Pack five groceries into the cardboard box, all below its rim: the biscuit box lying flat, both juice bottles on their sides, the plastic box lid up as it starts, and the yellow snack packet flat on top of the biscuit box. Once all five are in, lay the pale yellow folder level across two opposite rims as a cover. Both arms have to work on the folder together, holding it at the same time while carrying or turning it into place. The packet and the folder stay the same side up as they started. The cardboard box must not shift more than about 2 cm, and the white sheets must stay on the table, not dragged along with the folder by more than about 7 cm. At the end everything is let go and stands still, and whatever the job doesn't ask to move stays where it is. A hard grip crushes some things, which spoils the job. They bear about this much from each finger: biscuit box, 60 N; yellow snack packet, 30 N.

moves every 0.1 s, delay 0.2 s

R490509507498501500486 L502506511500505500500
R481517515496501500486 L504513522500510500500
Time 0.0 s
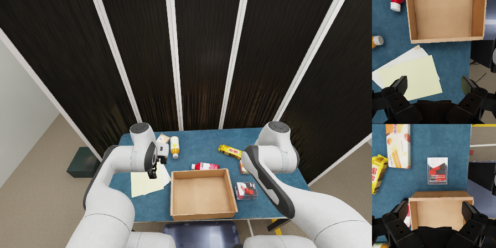C547 R583695348500600504499504400085e581613228 L459696351501600502498502400085e455613232

R465532529493502500489 L508525540499518500500
R458538536491503501500 L510530551499523501500
R454541538491504501500 L511531557499525500500
R455540538491504501500 L511531556500525500500
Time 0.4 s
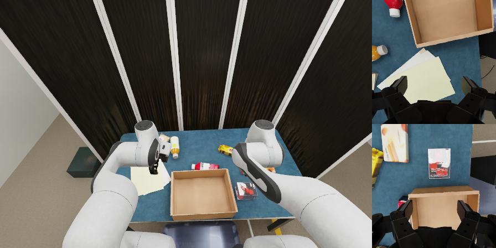C547 R573704354500600497497497400071e580609241 L461703362501600502478502403085e454609244

R456538537491503501500 L510530555500525500500
R455540537491503501500 L511531555500525500500
R455540538491504501500 L512531556499525500500
R454540537491504501500 L512531556499525500500
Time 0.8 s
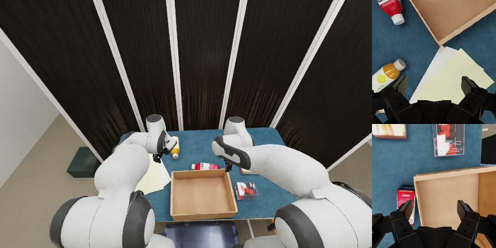C547 R554721369498599483492483402071e577607273 L465716384501600501443502418085e456606274

R457537535491503501500 L512531555499525500500
R460535533491503501500 L512531556500525500500
R471525524493502500500 L511531556500525500500
R480517518495501500500 L511531556500525500500
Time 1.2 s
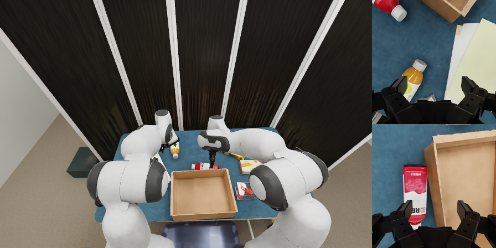C547 R535738383496596471488471405071e573616302 L470730407500600500416500445085e461613301

R492505507 L510529551499523500500
R498501502 L510526547499520500500
L507518534499515500500
L505512525499510500500
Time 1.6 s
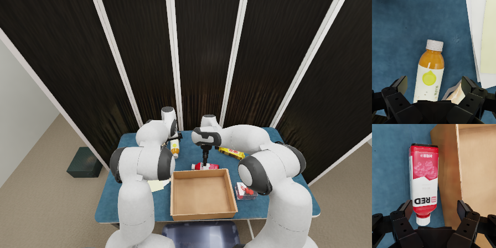C547 R528744389495594466486465407071e570624314 L474743429500600500402500478085e463627321

L502505510499505500500
L501501503
hold
hold
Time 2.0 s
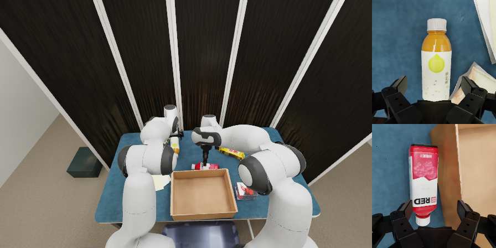C547 R528744388495594466486465407071e570624314 L475747438500600500400500490085e464635329

hold
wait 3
R501503510500501500500 L499510499
R502506521 L497520499
R502517519500501500500 L497530500
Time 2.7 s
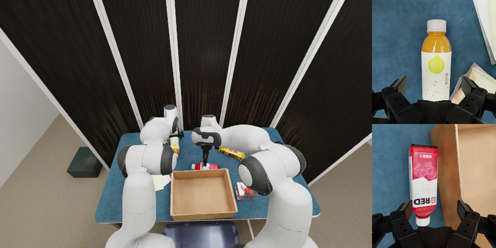C547 R528744389495594466486465407071e570625314 L475747437500600499400500491085e463635330

R501526509 L498532501
R498529496 L500528501
R497527493 L501525501
R498527491 L500522502
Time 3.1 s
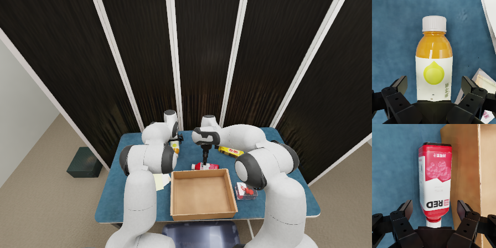C547 R529751393495594465485465408071e569629319 L474759436500600499400500491085e463639333

R499528492 L500520502
R499526494 L500510502501500500460
R499523494 L500502502501500500460
R499512497501500500460 L500498501500500500460
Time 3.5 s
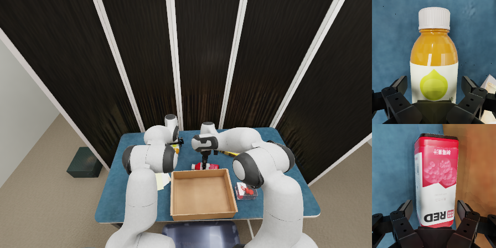C547 R528762389495594466485465407071e568632322 L474767436500600499400500491083e463643335

R500504500501500500460 L500499500500500500460
R500499502500501500460 L500501500500500500460
R500500501500500500460 L500501500500500500460
R500500501500500500460 L500501500500500500460
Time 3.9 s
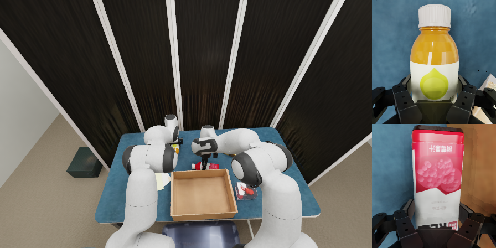C547 R528767388495594466485466407064e568633323 L474767437500600500400500491065e463644335

R500500501500500500460
R500485501 L500488500
R499470501 L500475500
R500444499 L500449500
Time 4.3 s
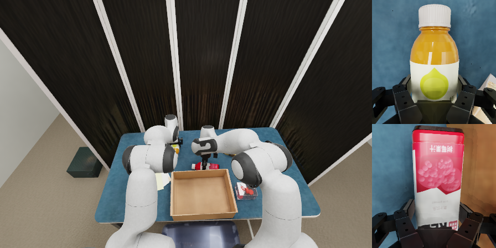C547 R528766388495594466485466407064e568632322 L474767437500600500400500491065e463643335

R500431498 L500433500
R500427497 L503435484499494502490
R500429498 L506446469498489503490
R512439501501497500490 L512465450498483504490
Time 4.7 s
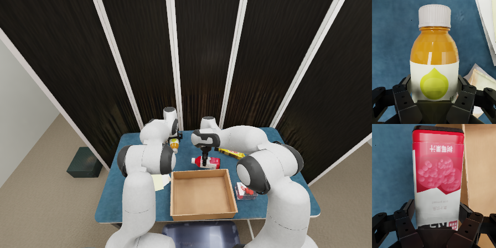C547 R527744389495594467485466407064e569624313 L474747436500600500401500489065e463634328

R524446504502494500490 L513472443499479505490
R541484506504490500490 L512477438498478506490
R549517508505487499490 L513476439498477505490
R539535506505490499490 L512474440498477505490
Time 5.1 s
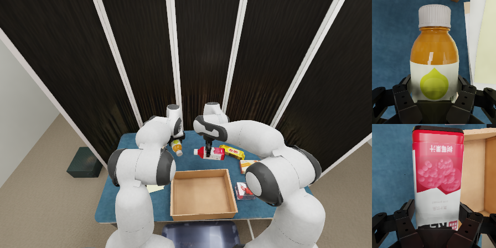C547 R534720390497595469491469405064e572617304 L479733416495600496407493464065e464620312

R524526505504493500490 L511474440498478505490
R507505503502497500490 L512477438498478505490
R503499501 L514479439498477505490
L514487437497477504490
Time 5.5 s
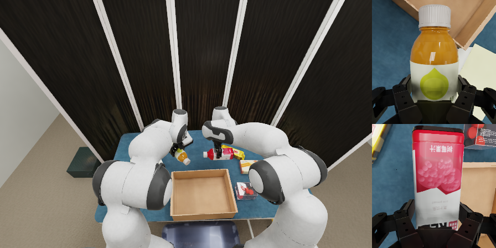C547 R547729393500597474503474404064e575617304 L485724391490599489425485435065e464610293

L515493436496477503490
L515497435495476501490
L515497436495476501490
L516496436495476501490
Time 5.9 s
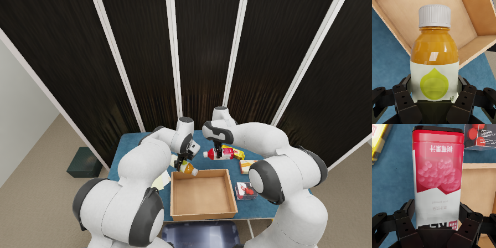C547 R548729393501597474503474403064e575617304 L492720365489597480453477415065e460606276

L516497436495476502490
L517501436495477501490
L516505438495477501490
L510525461497485500490
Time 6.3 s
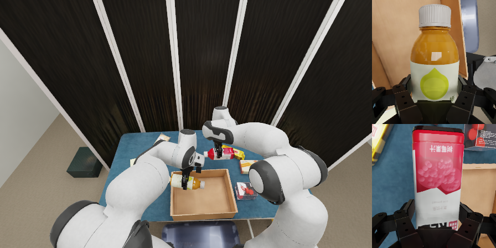C547 R548729393501597474503474403063e575616304 L498720338496595470486469406065e456605261

L505543483499494500490
L503542500
L504529501
L504506502
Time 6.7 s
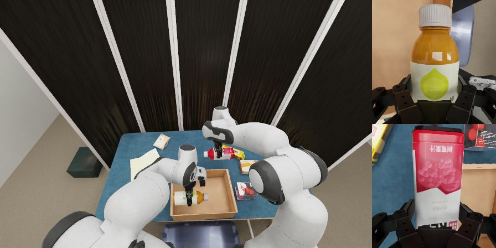C547 R548729393501597474503474403063e575616304 L501733324500594466503466406065e455606256

L503499500
L502498500
L502497500
L502497500
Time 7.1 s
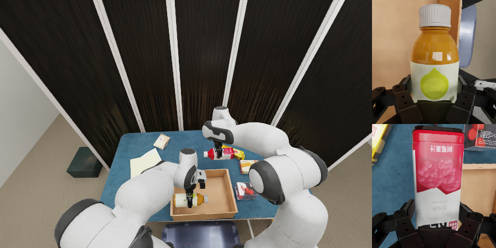C547 R548729393501597474503474403063e575616304 L502737324500594466504466406065e458605262

L502497500
L502498500
hold
hold
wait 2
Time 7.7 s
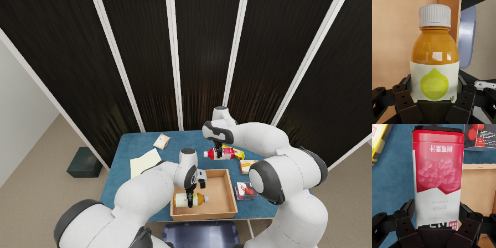C547 R548729393501597474503474403063e575616304 L502737324501594466504466406065e458605262

L500513500
L500526500
L500542500
L501547501
L501545501
L501543501
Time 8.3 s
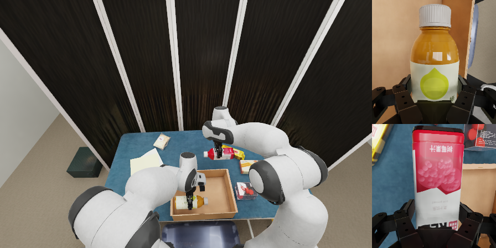C547 R548729393501597474503474403063e575616304 L502748324501594465504465406065e462606271

L501532500
L501523501
L502510501501501499514
L501503500501501499511
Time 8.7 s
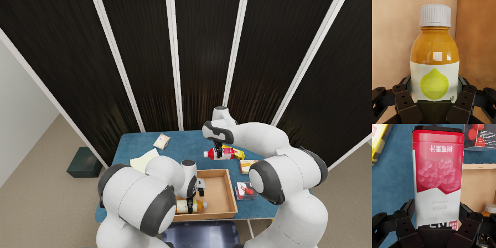C547 R548729393501597474503474403063e575616304 L502764324500594465504465406065e469609287

L500500499500500500511
L499500499500500500505
L499501499
hold
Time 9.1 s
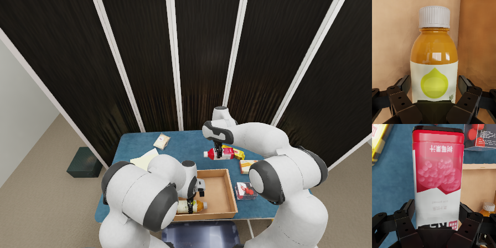C547 R548729393501597474503474403063e575616304 L502765325501594466503466406075e470609289

hold
L500488504
L500475509
L499452517
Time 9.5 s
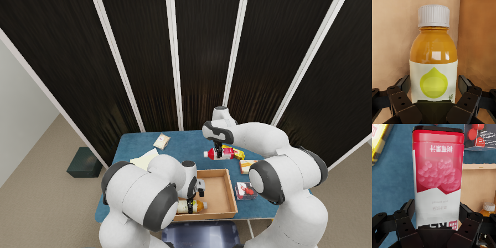C547 R548729393501597474503474403063e575616304 L502765325501594466503466406075e469609287

L498440521
R490496491 L490438525501500501500
R480492483 L482442526504501501500
R464485468 L461464528509501501460
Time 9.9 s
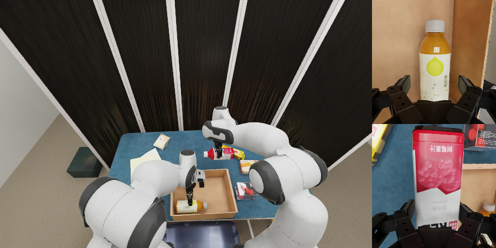C547 R548729392501597474503474403063e575616303 L502746332502594467502467406075e462606274

R456481461 L447480528513502500460
R452482456 L436497526516503500460
R452485457 L437501525517503500460
R452491457 L438501525517503500460
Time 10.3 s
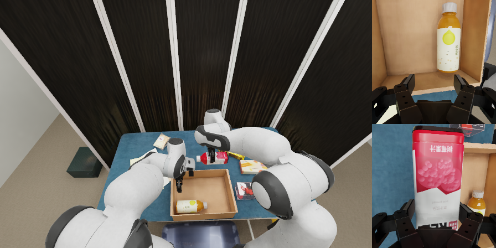C547 R533723379501597474503474403063e572612294 L485732344500598481501481402057e456605260

R452495457 L437501525517503499460
R451502457 L441501524516503499468
R451507458 L446501521515502499478
R466527471 L462501516511502500488
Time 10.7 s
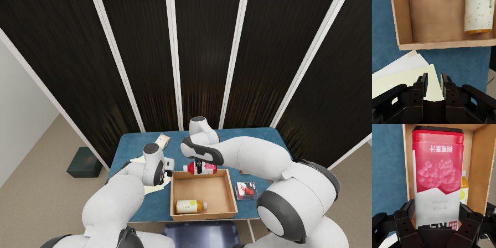C547 R513719360501597474503474403063e570609284 L459732355501600506497506400017e453606252

R480542483 L473501512507502500500
R494543497 L490501505
R497532501 L497500503
R498509502
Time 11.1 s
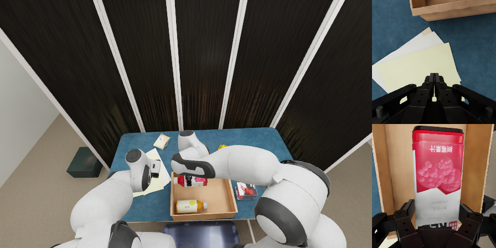C547 R501731349501597474503474403063e567609284 L444732360501598520494520402001e451607251

hold
hold
hold
R499512498
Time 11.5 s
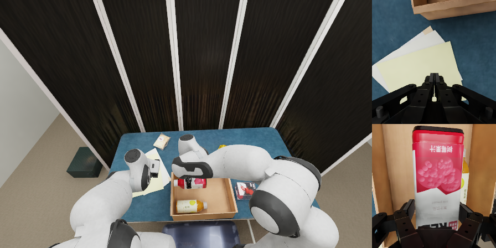C547 R500736349501597474503474403063e565611289 L443732361501598521494521402001e451606252

R499524495500499500490
R499539496
R499543499
R500542502
R500541502
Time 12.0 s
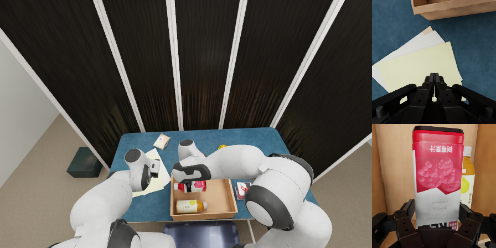C547 R500747347501597474504474404063e563613293 L443732361501598520494520402001e451606252

R499532495
R499523489
R499510484
R500504484
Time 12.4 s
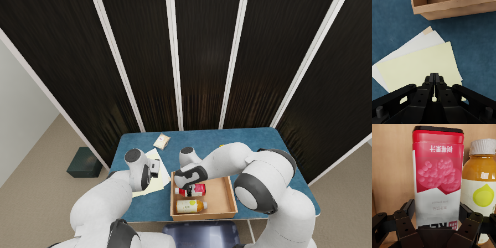C547 R500762346501597474504474404063e560619302 L443732361501598520494520402001e451606252

R501501484
R501500484
R500502489499500500514
R500504496499500500511
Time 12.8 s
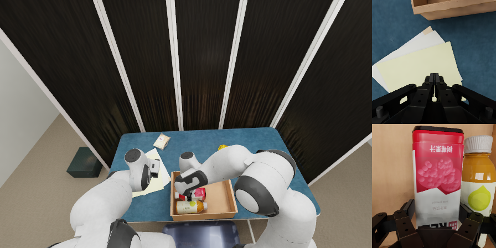C547 R500763341501597475504475403063e559618301 L443732361501598520494520402001e451606252

R500504499499500500511
R500503499499500500505
R500503498
R500503498
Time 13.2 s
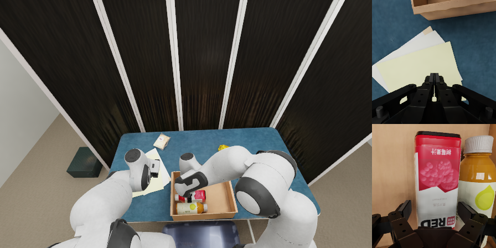C547 R501763340501597475504475403075e559617300 L443732361501598520494520402001e451606252

R500503498
R500503498
R500503498
hold
hold
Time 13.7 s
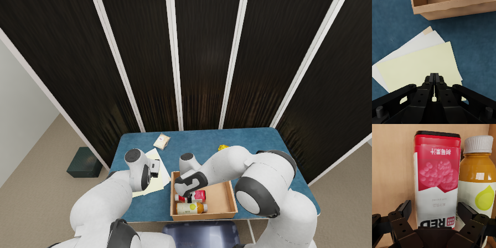C547 R501764339501597474504474404075e559618300 L443732361501598520494520402001e451606252

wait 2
R500487504
R500474507
R502451513 L514500502
R504439516 L528500505
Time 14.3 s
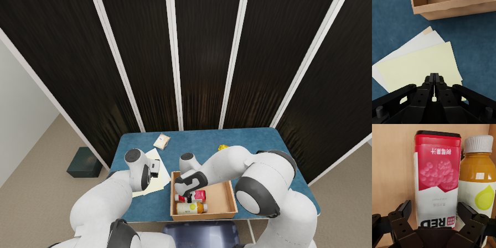C547 R500762340501597474504474403074e560617299 L443732361501598520494520402001e451606252

R522444519501501501500 L550499510
R539456520503501502500 L560499513
R559479517504501502460 L567499514
R563491514505501502460 L566499514
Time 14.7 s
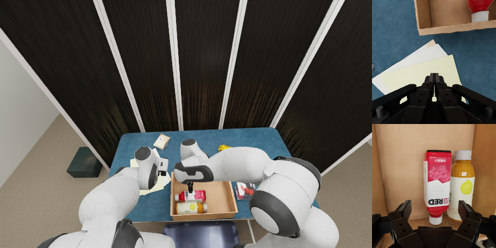C547 R505740348500597476504476403074e566610287 L457731363501598520494520402001e453606255

R563499513505501502460 L565499514
R563499515506502503460 L565499514
R563498515506502503460 L566499513500499500499
R563497515506501503460 L565499514
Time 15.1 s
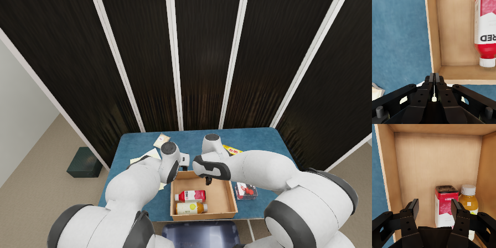C547 R531737355496598483502483402047e573607277 L485731370501598521494521402001e458605265

R563498514505501503467 L564501514
R563497515505501503477 L564504514
R563498516506501502487 L564508514
R562499515506502502500 L565510514
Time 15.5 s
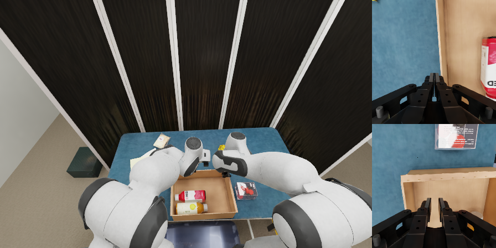C547 R558736362491599491500491400009e578606272 L513731375501598521494521402001e465607278

R562502515505502502500 L565513514
R563505515505501503500 L564514515
R563508517505501503500 L564514515
R562508517505501503499 L564513515
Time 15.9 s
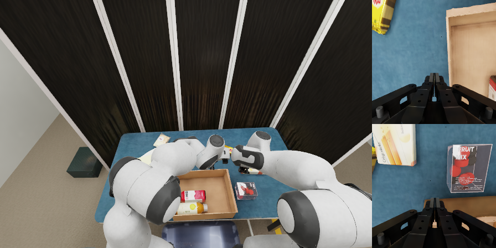C547 R584737369488599499498499400001e582606274 L540736381501598521494521402001e473612295

R561507518505501502499 L564513514
R561507518506501502499 L564513515
R561508517506501503499 L560512514500499500499
R562509517506501503499 L556511514
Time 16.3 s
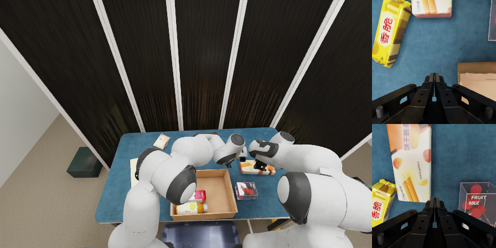C547 R610740376485599507495506400001e588608283 L567742387501598520494520402001e485624309

R562508518505501503499 L540507510
R561507518505501503499 L529505508
R556506517505501503499 L512501504
R552506516505501503499 L504499502
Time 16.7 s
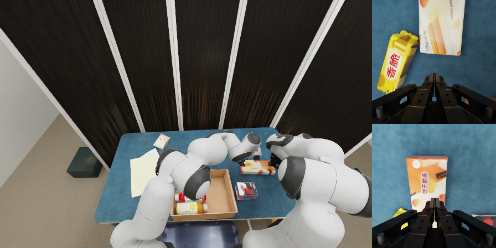C547 R637744383482597515493514401001e595613295 L587747391501598520495520402001e497637317

R536504512503500502499
R526502510502500501499 L499498500
R510499505
R502498503
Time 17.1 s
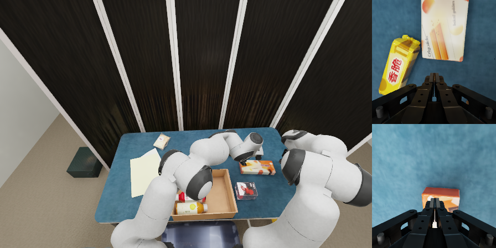C547 R656747388480596521491519402001e603619304 L589747392501598521495521402001e499639317

R499498501
R499498501
R500498500
hold
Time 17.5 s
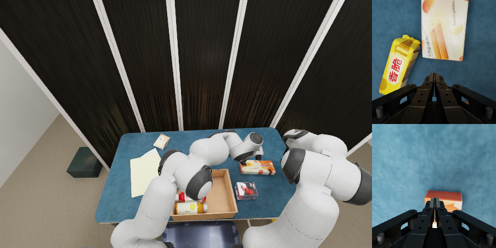C547 R658747389479596521491520402001e604621305 L589747392501598521495521402001e499639317

hold
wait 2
R498511500 L501511500
R495523499 L501522500
R495536500 L502536501
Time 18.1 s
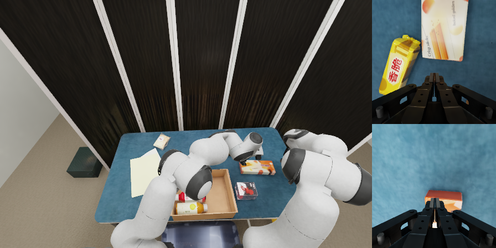C547 R657747389479595521491520402001e604621305 L589747392501598520495520402001e499639318

R497541501501501500499 L502539502
R500537502 L502535502
R501534502 L502531502
R496521503 L507518502
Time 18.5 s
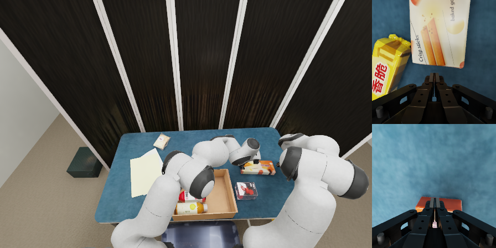C547 R655761388479595521490519402001e606625310 L589761392501598520495520402001e502645320

R490510503 L512509501
R488501503 L513500500
R489500501 L511500500
R491500501 L508500501
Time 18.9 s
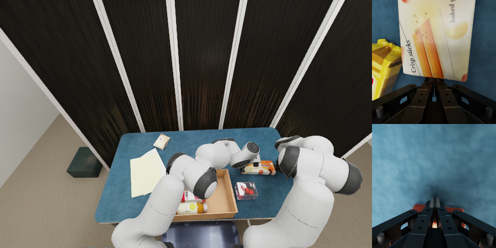C547 R653769389479595522490520403001e608629314 L592768392501598520495520402001e504651322

R492500502 L507500501
R492500502 L507500499
R492500501 L507500499
R492500501 L507500499
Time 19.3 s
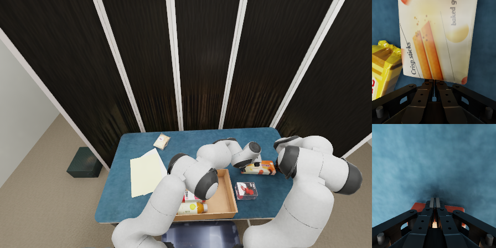C547 R653769388480595522490520403001e607628313 L592768392500598520495520402001e505651321

R492500501 L507500499
R492500502 L507500499
R492500502 L507500499
R492486501 L507486498
R492471502 L507471498
R490451500 L504450497
R487442498 L502441495
R472447494 L487446491
R459455491499498501499 L474454487
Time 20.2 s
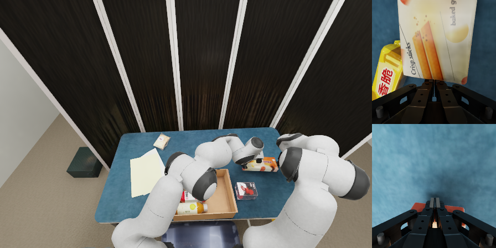C547 R653755389480595523490521403001e604622307 L592754393500598521495521402001e502644318

R443472488 L458471482500499499499
R438481487 L453481481
R436488485499498501499 L451489479
R436488486 L452488479500499497499
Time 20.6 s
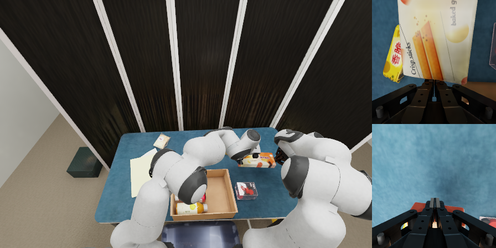C547 R638738385479595522491521403001e595612292 L577737388498598521496521402001e491628310

R437487486 L452486480500499497499
R437488486500499500499 L452486480500499498499
R436490485500498498499 L452490480
R436491486500498496499 L452491480501499498499
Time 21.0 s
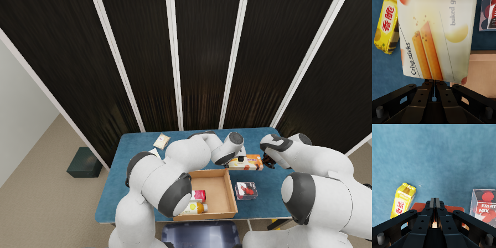C547 R614733379479595521493520402001e588607278 L554732380498598520498520402001e478615297

R436494486500499495499 L452494480
R435497486500499494499 L451496481501499498499
R435499486499498494499 L452498482
R435498486499498494499 L452498482500499498499
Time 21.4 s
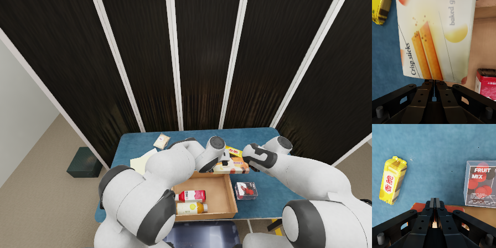C547 R590730372484596521497521402001e581605264 L530729372498598520500520402001e468608282

R436498486500499494499 L452498482
R435498486501499494499 L452498482501499498499
R438503486501499494499 L455503484
R442506489500499494499 L458507485
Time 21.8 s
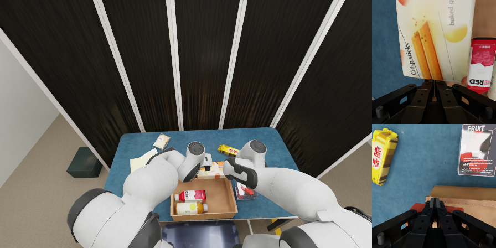C547 R566729366492598520501520402001e576605257 L506729364498598520502520402001e461605267

R463516495500499496499 L480515492
R482523500 L498521498
R495517504 L512514502
R493505503 L510504503
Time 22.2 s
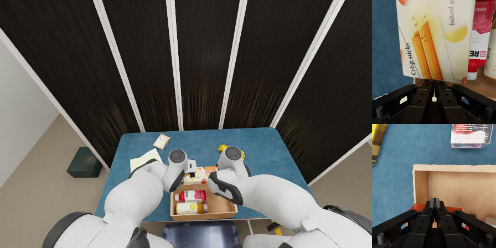C547 R550734361500598520503520402001e571606256 L489734359498598520503520402001e456605258

R490495502 L506495503
R491497500 L507496501
R491500500 L508499500
R491499500 L508499501
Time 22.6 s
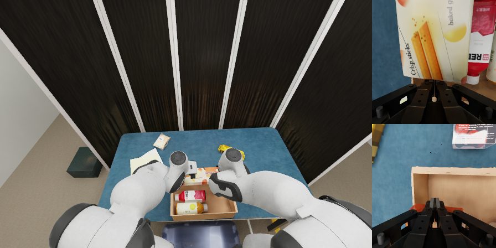C547 R550736362500598520503520402001e571606261 L490737359498598520503520402001e458605262

R491499501 L508498501
R491499501 L508498501
R491510502 L507509503
R490520504 L507519505
R491533504 L507532505
R492536503 L508535503
R492537502 L508535502
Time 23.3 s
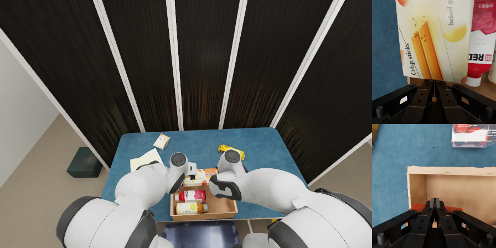C547 R550742362500598520503520402001e572606267 L489742359498598520503520402001e459605268

R491537503 L508535503
R491535504e528516559 L508533504
R491538503e522521558 L508532504
R491535501e514520551 L508525503
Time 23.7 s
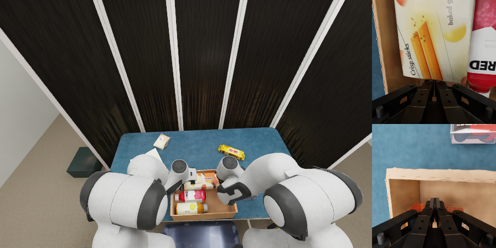C547 R550755362500598520503520402001e577609285 L490757359498598520503520402001e462608287

R492531500e507519542 L508518503
R492517501e501512524 L509506503
R491502503 L508500502
R495496501 L502498501
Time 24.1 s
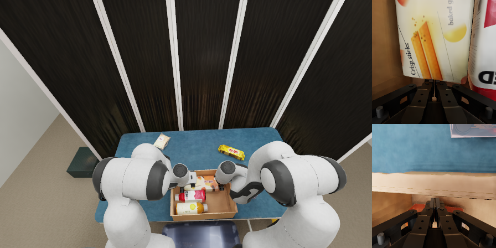C547 R550767362500598520503520402001e582614300 L490767360498598520503520402001e462613301

R501499499 L497499500
R505500499 L493499500
R509500500 L490499500
R505499500 L493499500
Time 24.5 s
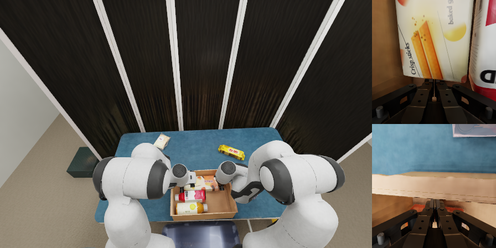C547 R551767362500598520503520402001e582615301 L489767360499598520503521402001e461613301

L498500500
hold
hold
hold
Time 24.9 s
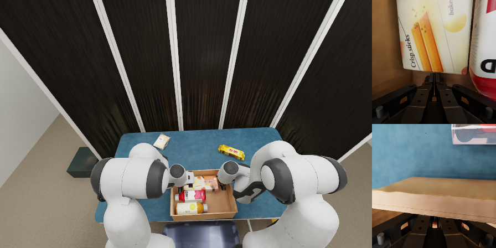C547 R553767362499598520504520402001e583615301 L487767360499598521503521402001e461613301

hold
hold
hold
hold
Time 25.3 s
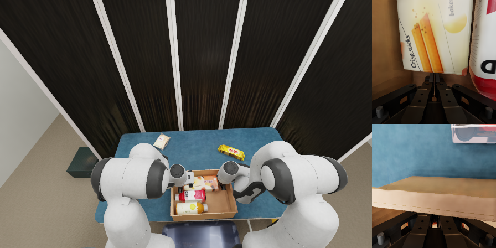C547 R552767362499598521504521402001e583614300 L487767360499598521503521402001e461613300

hold
R500486497 L500486497
R501472494 L500472494
R502448488 L498448487
R502436483 L497436482
R502422485499501500499e464486377 L491427483498494499499e483489383
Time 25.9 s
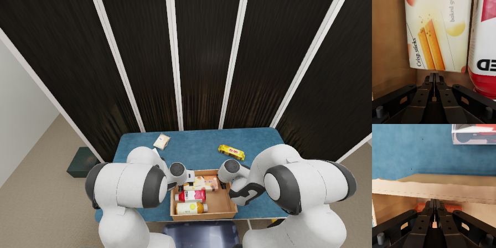C547 R552760362499598521504521402001e581611291 L487760359499598521503521402001e460610291

R505404484499502501499e474494360 L482416481498489498499e470500372
R513415507497507504540e484495407 L459433487496476496533e475505401
R517438532494511507540e497499469 L442461498495466495533e490507449
R524473558492512506540e511500539 L434493514495464498530
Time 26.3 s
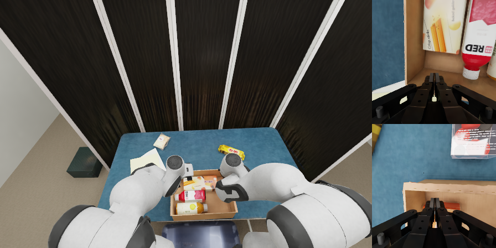C547 R557741362505598521501521402003e574606271 L482736356496598521516521404003e458605261

R535506571492513502540 L439505520495465499520
R531518566494513501540 L441504518496465498511
R526510561495512500540 L437502517497465498500
R528517559494512500536 L436508516497465497500
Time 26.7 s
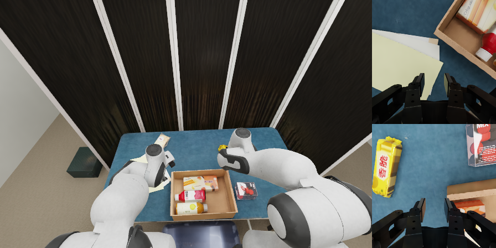C547 R567732384501599512481512402036e577607278 L456731360492599511565513425033e457606255

R530528560494512501527 L439513517497465496500
R528529557495511501518 L440515519498464496500
R524523552496510501509 L440515518499464496500
R518515539496508500500 L445515517499467496500
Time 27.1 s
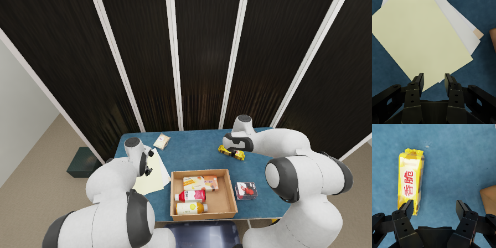C547 R578740408500600505464504407072e587616303 L429734366494600503595507469034e455605270

R514513528497506500500 L448514516499470495500
R506506513498503499500 L463510513499478496500
R502502504 L474506510500485498500
L491502504500493499500
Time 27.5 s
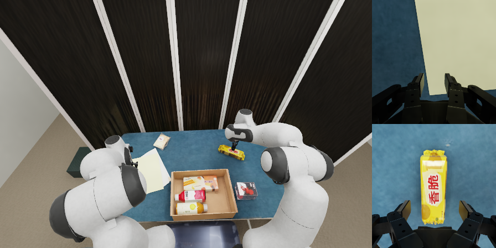C547 R585747422499600500455500411077e592627317 L405741372499600500599501516034e448608286

R502500500
R503501500
hold
hold
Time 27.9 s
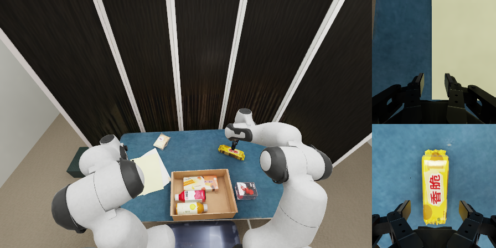C547 R585747423500600500454500411077e592628318 L401742374499600500597501526034e445609290

hold
hold
hold
hold
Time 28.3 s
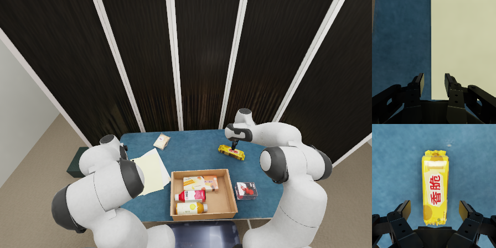C547 R585747423500600500454500411077e592628319 L401742374500600500597500526034e445609290

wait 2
R500515500
R499530500
R499544501
R499546501
R500535501
R500527502
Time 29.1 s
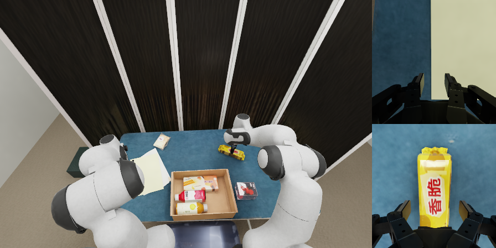C547 R585760422500600499454499411077e593633323 L401742374500600500597500526034e445609290

R500511502501499500477
R500502501501499500477
R500497501501500500481
R500498499500500500490
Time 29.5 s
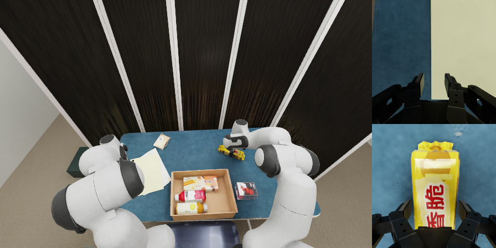C547 R585770423500600500455500411068e593638327 L401742374500600500597500526034e445609290

hold
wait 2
R499487499
R499474499
R493453494500499501500
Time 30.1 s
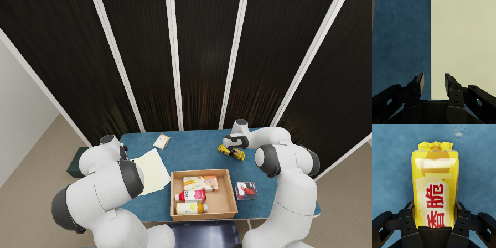C547 R585769423500600500455500411054e593637326 L401742374500600500597500526034e445609290

R488443488500497501500
R475449474500495501500
R466459466500493500500
R460469460500492501500
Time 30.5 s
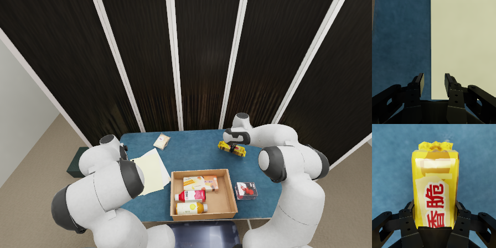C547 R581750419500600500458500409054e590627318 L401742374500600500597500526034e445609290

R461468461501492501500
R462468461501492501500
R460469460500492500500
R457478459500491500500
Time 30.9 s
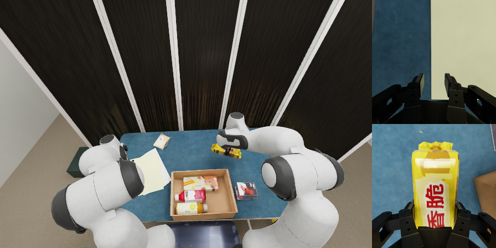C547 R565736403500600500469500405054e584615302 L401742374500600500597500526034e445609290

R456485458500491500500
R456500456500491500500
R456508457501491501500
R456514459501491501500
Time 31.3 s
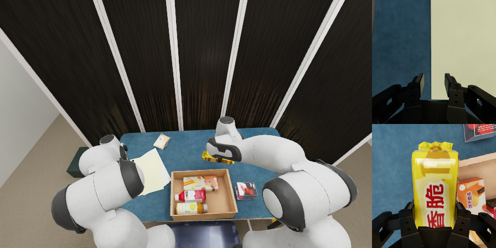C547 R548729385501600499482499402054e577609286 L401742374500600500597500526034e445609290

R457515459501491501500
R460513463501492500500
R463512466501493501500
R474509476501495501500
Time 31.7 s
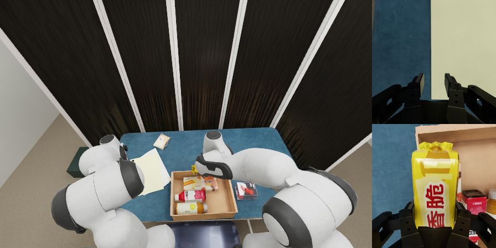C547 R530735367500600499496499400054e572607278 L401742374500600500597500526034e445609290

R481506484501496501500
R492501495
R496499500
R500498503
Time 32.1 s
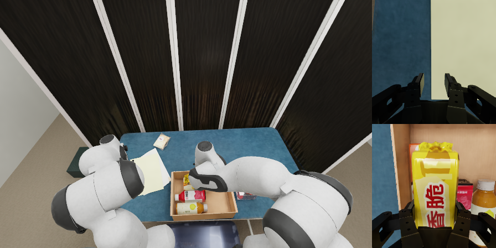C547 R520739356500600500504500400054e570607275 L401742374500600500597500526034e445609290

R500499502
R499499502
R499499502
hold
hold
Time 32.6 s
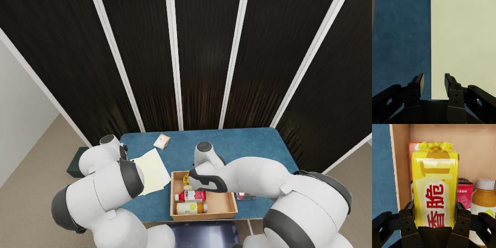C547 R520738356499600500504500400054e570607275 L401742374500600500597500526034e445609290

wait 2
R500512500
R499525500
R499539501
R500542502
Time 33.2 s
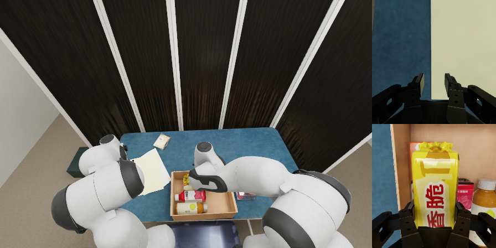C547 R520741357500600500504500400054e570607278 L401742374500600500597500526034e445609290

R501532502
R500522501
R498508501500500499510
R498502500500500499510
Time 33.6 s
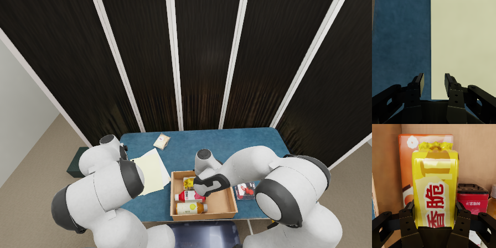C547 R520756357499600500504500400054e572611293 L401742374500600500597500526034e445609290

R500500500500501499508
hold
hold
hold
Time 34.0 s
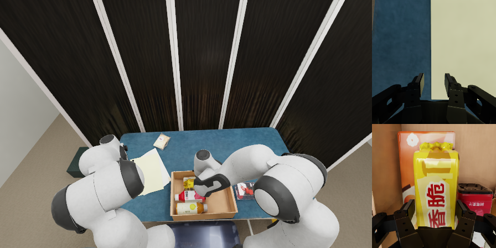C547 R519757357500600500504500400064e571612295 L401742374500600500597500526034e445609290

hold
hold
hold
R500485500
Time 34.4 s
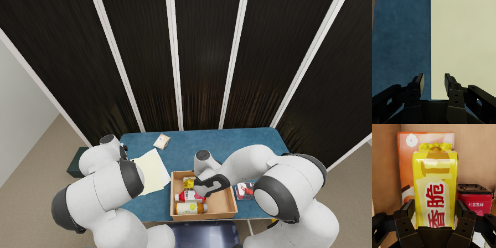C547 R519757357500600500504500400064e571612293 L401742374500600500597500526034e445609290

R500470500
R501445499
R502434498
R526448494499500501521
R549469491499500501521
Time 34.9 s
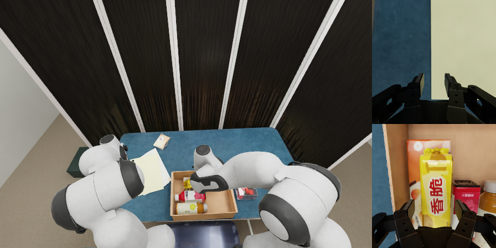C547 R520742357501600501503501400064e570608280 L401742374500600500597500526034e445609290

R569494489499501501518
R569500489500501501509
R566504488
R568508489
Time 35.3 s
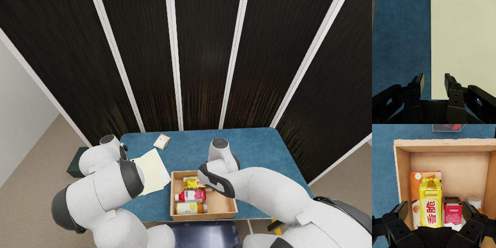C547 R541730354501600500502500400085e570606258 L401742374500600500597500526034e445609290

R567517490500501500500
R565522491
R561524492501501500500
R557522493
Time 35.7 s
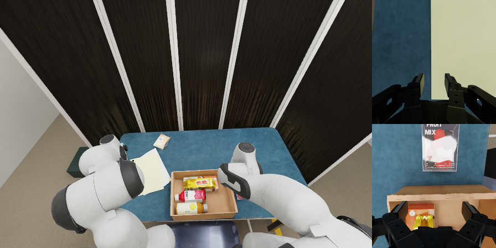C547 R569735350500600499500499400085e572606252 L401742374500600500597500526034e445609290

R543516495
R530512497
R512505501
R504502501
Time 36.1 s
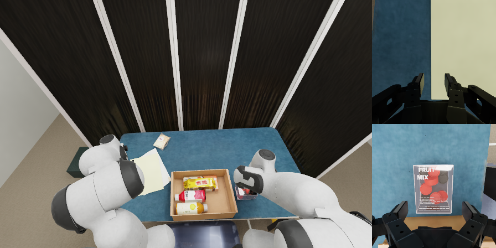C547 R589743347500600500499500400085e575605258 L401742374500600500597500526034e445609290

hold
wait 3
R500515501
R499530502
R500541502
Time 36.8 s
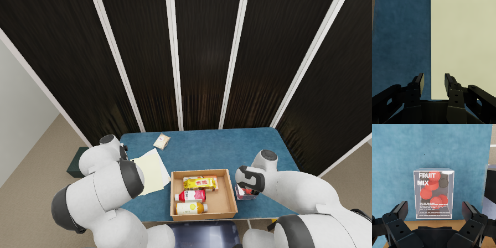C547 R591744347500600500500500400085e576605261 L401742374500600500597500526034e445609290

R501539503
R501530502
R500527501
R500515501500499500460
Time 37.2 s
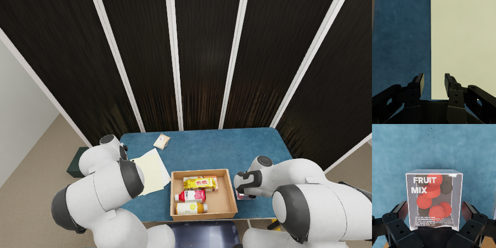C547 R591759347500600500500500400085e581606277 L401742374500600500597500526034e445609290

R501504502500499500460
R502497501500500500460
R501499500500500500460
R500501499499500500460
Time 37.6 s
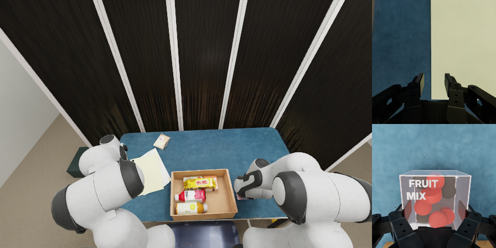C547 R591764348500600500501500400074e585608285 L401742374500600500597500526034e445609290

R500501500500500500460
R500488501
R500475501
R500452499
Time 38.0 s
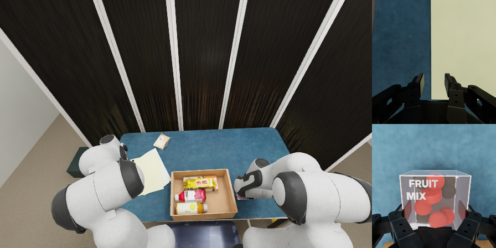C547 R591764348500600500500500400074e583608282 L401742374500600500597500526034e445609290

R499440497
R497434497
R495436497
R474452496
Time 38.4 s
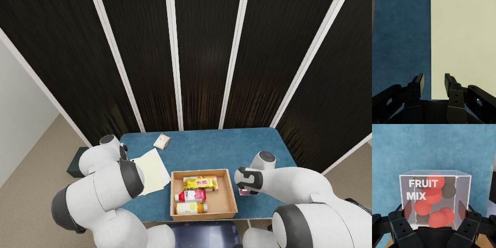C547 R591744348501600501500501400074e575606262 L401742374500600500597500526034e445609290

R455465493
R439486488499499500490
R439496485
R440502480500499500490
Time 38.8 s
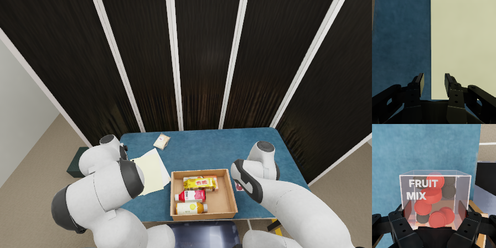C547 R579726346500600500501500400074e570609240 L401742374500600500597500526034e445609290

R441501476
R449505476
R458512478500499500490
R479521489
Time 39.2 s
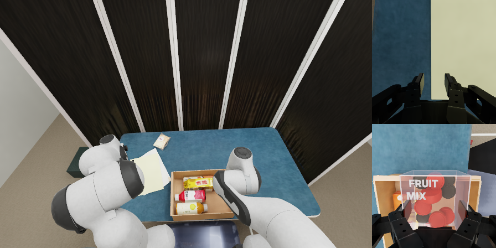C547 R554726337500600500503500400074e570612232 L401742374500600500597500526034e445609290

R493523497
R502515502
R500504501
R498497501
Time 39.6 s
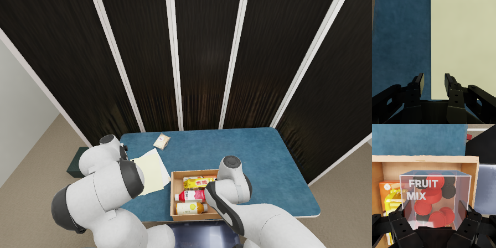C547 R546733333500600500504500400074e571612232 L401742374500600500597500526034e445609290

hold
hold
hold
R500513499
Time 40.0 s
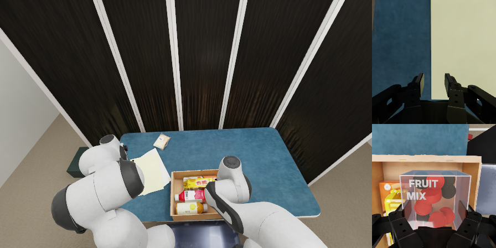C547 R546733333500600500504500400074e571611235 L401742374500600500597500526034e445609290

R500526498
R500542499
R500546501
R499545503
R500543502
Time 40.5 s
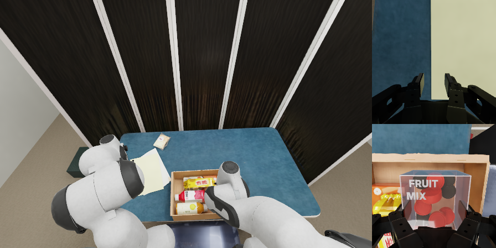C547 R546745332500600500504500400074e570608246 L401742374500600500597500526034e445609290

R500533502
R500525502
R500510502500500500514
R499503501500500500511
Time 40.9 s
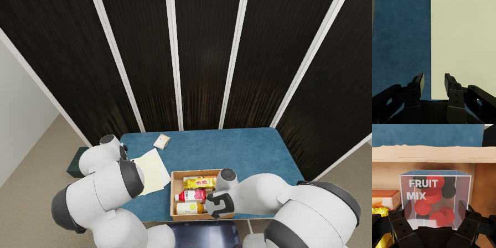C547 R546761332500600500504500400074e569606270 L401742374500600500597500526034e445609290

R498499501500500500511
R499500500500500500506
hold
hold
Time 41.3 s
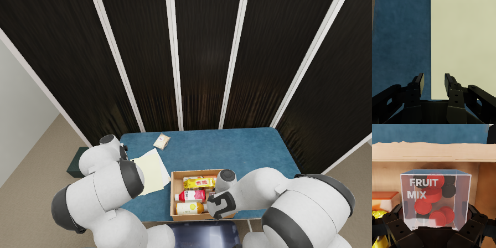C547 R546763333500600500503500400085e570607274 L401742374500600500597500526034e445609290

R500485499
R500471500
R498445500
R498433499
R481446512500490500460
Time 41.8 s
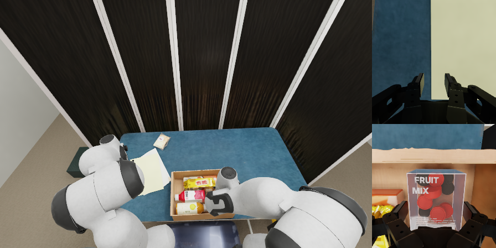C547 R546755333500600500504500400085e569606263 L401742374500600500597500526034e445609290

R462466525500480500460
R445492537498474501460
R445499542498471501462
R443501542500471500472
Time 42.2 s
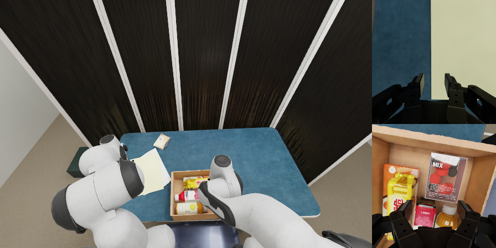C547 R535735339500600501524501403067e569608246 L401742374500600500597500526034e445609290

R442502540500471500481
R442501541500471500491
R443501542500471500500
R443503542500471499500
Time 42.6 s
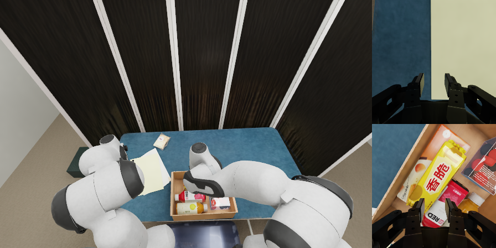C547 R510735355499600500564500423034e568608275 L401742374500600500597500526034e445609290

R442505539500472499500
R442507540499472499500
R443507542499471500500
R442507542500471499500
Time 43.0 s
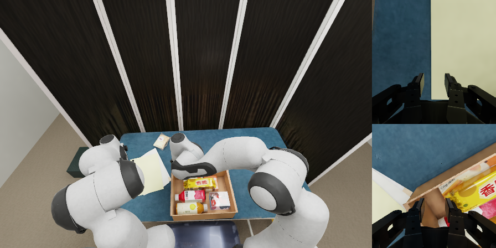C547 R486737370500600500590500457034e567618303 L401742374500600500597500526034e445609290

R441507541500471499500
R445506538500473499500
R449505537499475500500
R463504529500481500500
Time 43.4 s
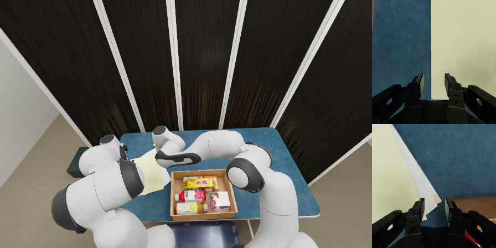C547 R462740386500600500600500500034e556637322 L401742374500600500597500526034e445609290

R472503520500487499500
R487500509500494499500
R496499503
hold
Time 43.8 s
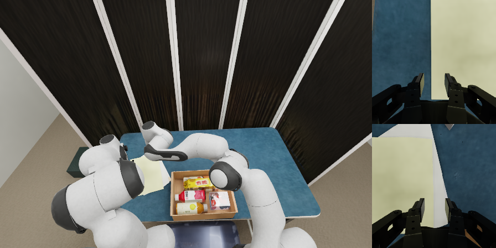C547 R448742396500600500597500524034e544654327 L401742374500600500597500526034e445609290

hold
hold
hold
hold
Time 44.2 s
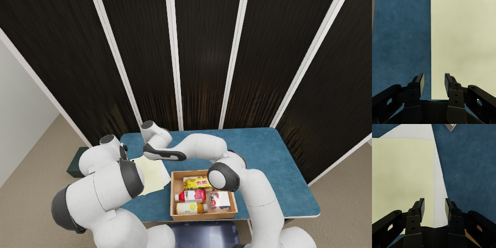C547 R448742396501600500597499525034e542656327 L401742374500600500597500526034e445609290

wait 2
R494507503500499501500 L499506500
R488514505500498501500 L498513500
R489524504 L497525501
R495528503 L496531502501499500500
R500527502 L496533502
R500526503 L495533502
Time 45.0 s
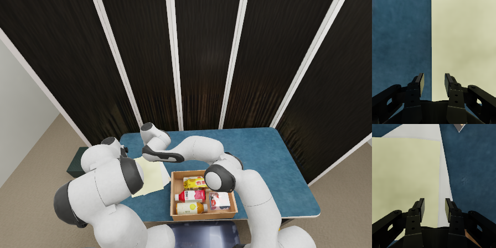C547 R444749397500600499596501527034e540661328 L400748373500600500597500526034e443611294

R499528501 L496531502500499500500
R498528501 L496529502
R499525501 L498523502
R499522502 L498518502
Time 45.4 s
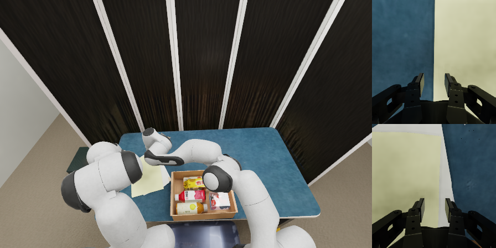C547 R445760397499600499596501527034e539666329 L399761373500600500596500527034e440616304

R499518502 L499513501
R499517502 L499512501
R499510501 L500507501
R499504501 L500503501
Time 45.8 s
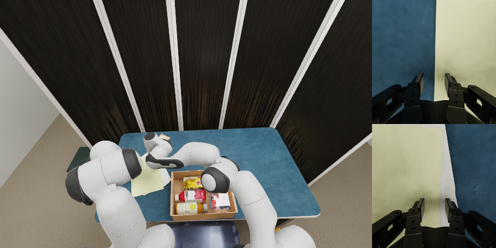C547 R445769397499600499596501527034e537670330 L398768374500600500596500527034e438619309

R499500501501500499466 L500500501500500500466
R499501501501500499466 L499500500500499500466
R500501501500500499469 L499500500500499500469
R501501501500500499479 L500500500500500500479
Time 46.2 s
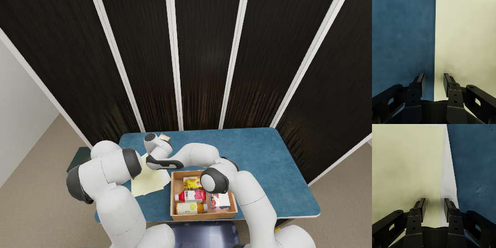C547 R444770397500600500596501527026e537672330 L398770374500600500596500527026e437620310

R501501501500500500489 L499500500500500500489
R501501500500500500491 L499500500500500500491
R501501500500500500491 L499500500500500500491
R501501500500500500491 L499500500500500500491
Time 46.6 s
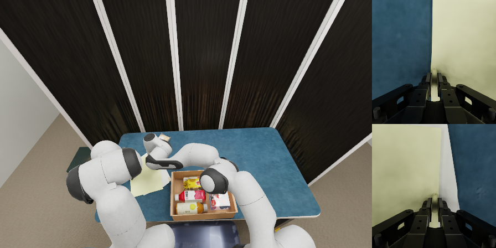C547 R444770397500600500596500527009e537672329 L399770374500600500596500527009e437620310

R501487500 L499486500
R501473500 L499472500
R501451499 L499451500
R502440498 L500442498
R503438498 L500440498
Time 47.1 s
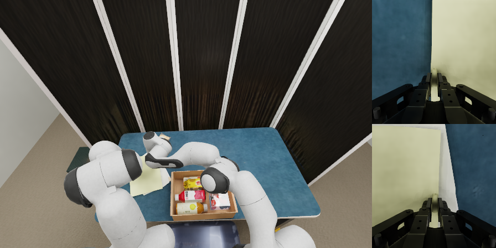C547 R444763398499600500596501527009e537668329 L398762374500600500596500527009e439617305

R503441497 L500441497
R513446492 L510447493
R524449487499501499491 L520451490499501501491
R543467478499502500491 L538470483500503501491
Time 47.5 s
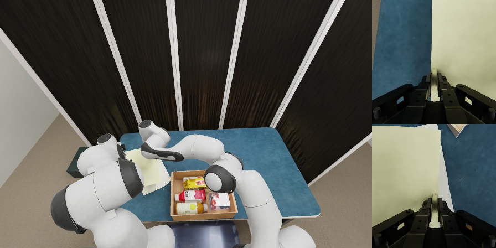C547 R444739398499600500596500526009e541656326 L399737374501600500596499527009e446609288

R553483472500504500491 L547485479500504501491
R558498468500504501491 L552500475500503500491
R556500469500504500491 L551501477500503501491
R555498470500503500491 L550500477500503501491
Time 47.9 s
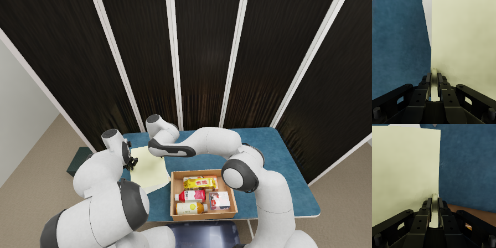C547 R462727390500600500597500523009e555636320 L415726368501600500597499523009e453605271

R556498469500503500491 L551500477500503501491
R556499469500504501491 L551501477500504500491
R556500469500504501491 L551502478500504500491
R555502469501503500491 L551504478500503501491
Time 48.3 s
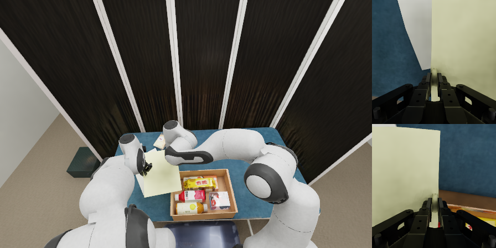C547 R485727379500600499598500517009e568619306 L437726359500600500598500518009e458606257

R555503469501503500491 L551504477500503501491
R554504469501503500491 L551505477500503501491
R554504470500503501491 L550506478501503500491
R554505470500503500491 L551507478501503500491
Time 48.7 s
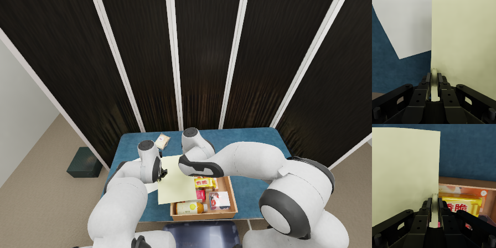C547 R508728367500600500599500512009e570609284 L459727350500600500599500512009e460608246

R554506470500503500491 L551507479501503500491
R551506471500503500491 L549507480500503501491
R550506472500503501491e503502459 L547506481500503501491
R538504478e505502469 L536505486
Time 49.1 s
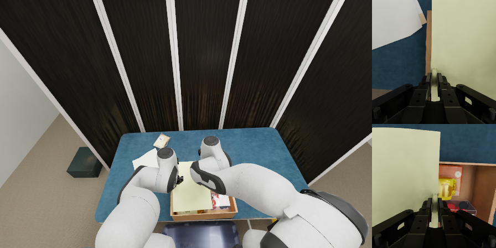C547 R531730356501600500600499507009e566607261 L481729342500600500600500507009e459609240

R527503483501502501491 L526504490501501500491
R511501492 L510503497
R503500496 L503502500
R498499499 L498501501
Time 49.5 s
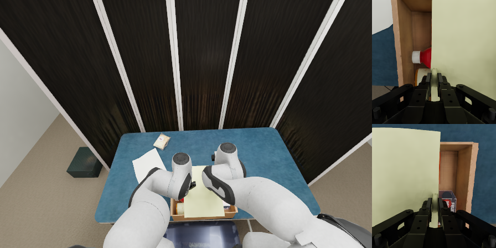C547 R545732349500600500600500503009e567607250 L495731336500600500600500503009e458609240

L498501501
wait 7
R500508499 L500507501
R500515499 L500514501
R500522500 L500520501
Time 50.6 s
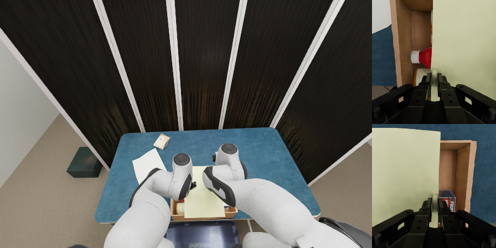C547 R545732348499600500600501503009e567607250 L495732336500600500600500504009e458609241

R501522501 L501520502
R501519501 L501518502
R500518500 L501517501
R500511500 L500509501
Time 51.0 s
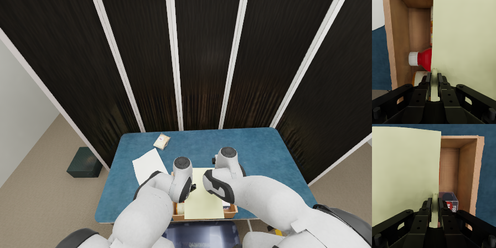C547 R545739348499600500600501503009e567607256 L495739336500600500600500504009e460607247

R500505501 L501502501
R500500501500499499525 L501497501500500500525
R500500500500499499525 L501498500500500500525
R500500500500500499524 L501498500500500500524
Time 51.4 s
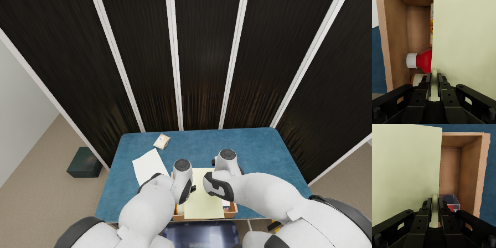C547 R545743348499600500600501503010e568606260 L495743336500600500600500504010e461606252

R500498504501501500515 L500501497499501500514
R500499503500500500506 L500500497499500500505
hold
hold
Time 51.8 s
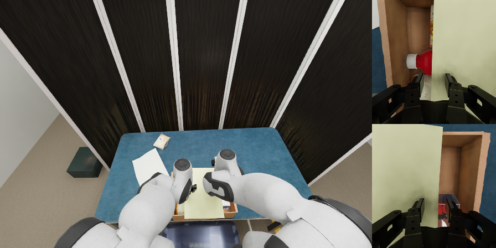C547 R545743348500600500600500503034e567606260 L495742337500600501600500504034e461607252

hold
hold
R500488500 L500488500
R501476500 L500476500
R513461500 L488462501
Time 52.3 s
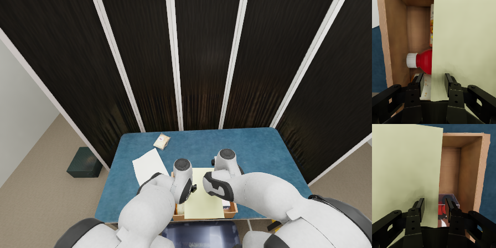C547 R545742348500600500600500503034e567606259 L495742336500600500600500504034e461607249

R523458500 L475459500
R543465502 L454466502
R553474503 L443474503
R556481503 L443481504
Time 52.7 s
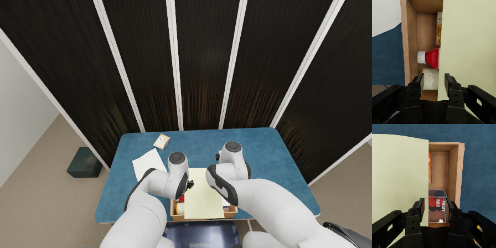C547 R552728349500600500600500503034e566608247 L489727337500600500600500504034e457611235

R549482503 L449482504
R533485502 L465486503
R524488501 L474490501
R509495500 L488496501
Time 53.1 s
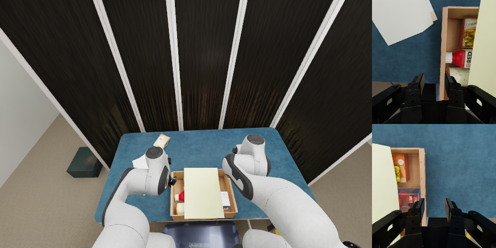C547 R574720351500600500600500503034e566609242 L468719338501600500600499504034e458616225

R502498499 L495498500
hold
hold
hold
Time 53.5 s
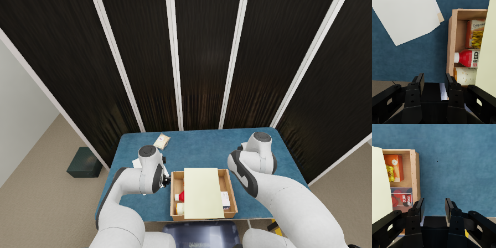C547 R578718352500600499600500503034e566609242 L463717338501600500600499504034e458617224

hold
hold
hold
hold
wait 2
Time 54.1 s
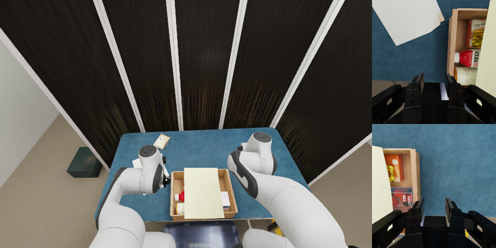C547 R578718351500600500600500503034e566609242 L463717338500600500600500504034e458617224

hold
hold
hold
hold
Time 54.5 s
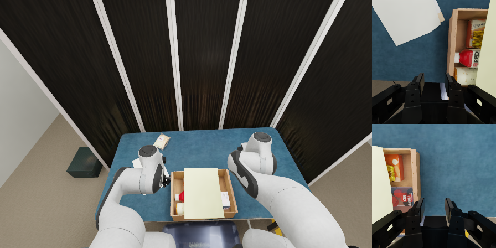C547 R578718351500600500600500503034e566609242 L463717338500600500600500504034e458617224

hold
hold
hold
hold
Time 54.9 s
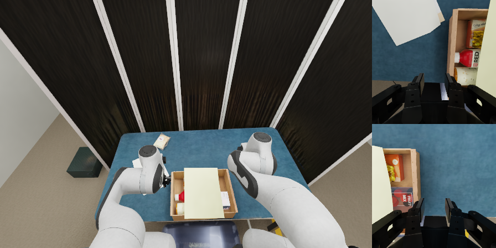C547 R578718351500600500600500503034e566609242 L463717338500600500600500504034e458617224

done
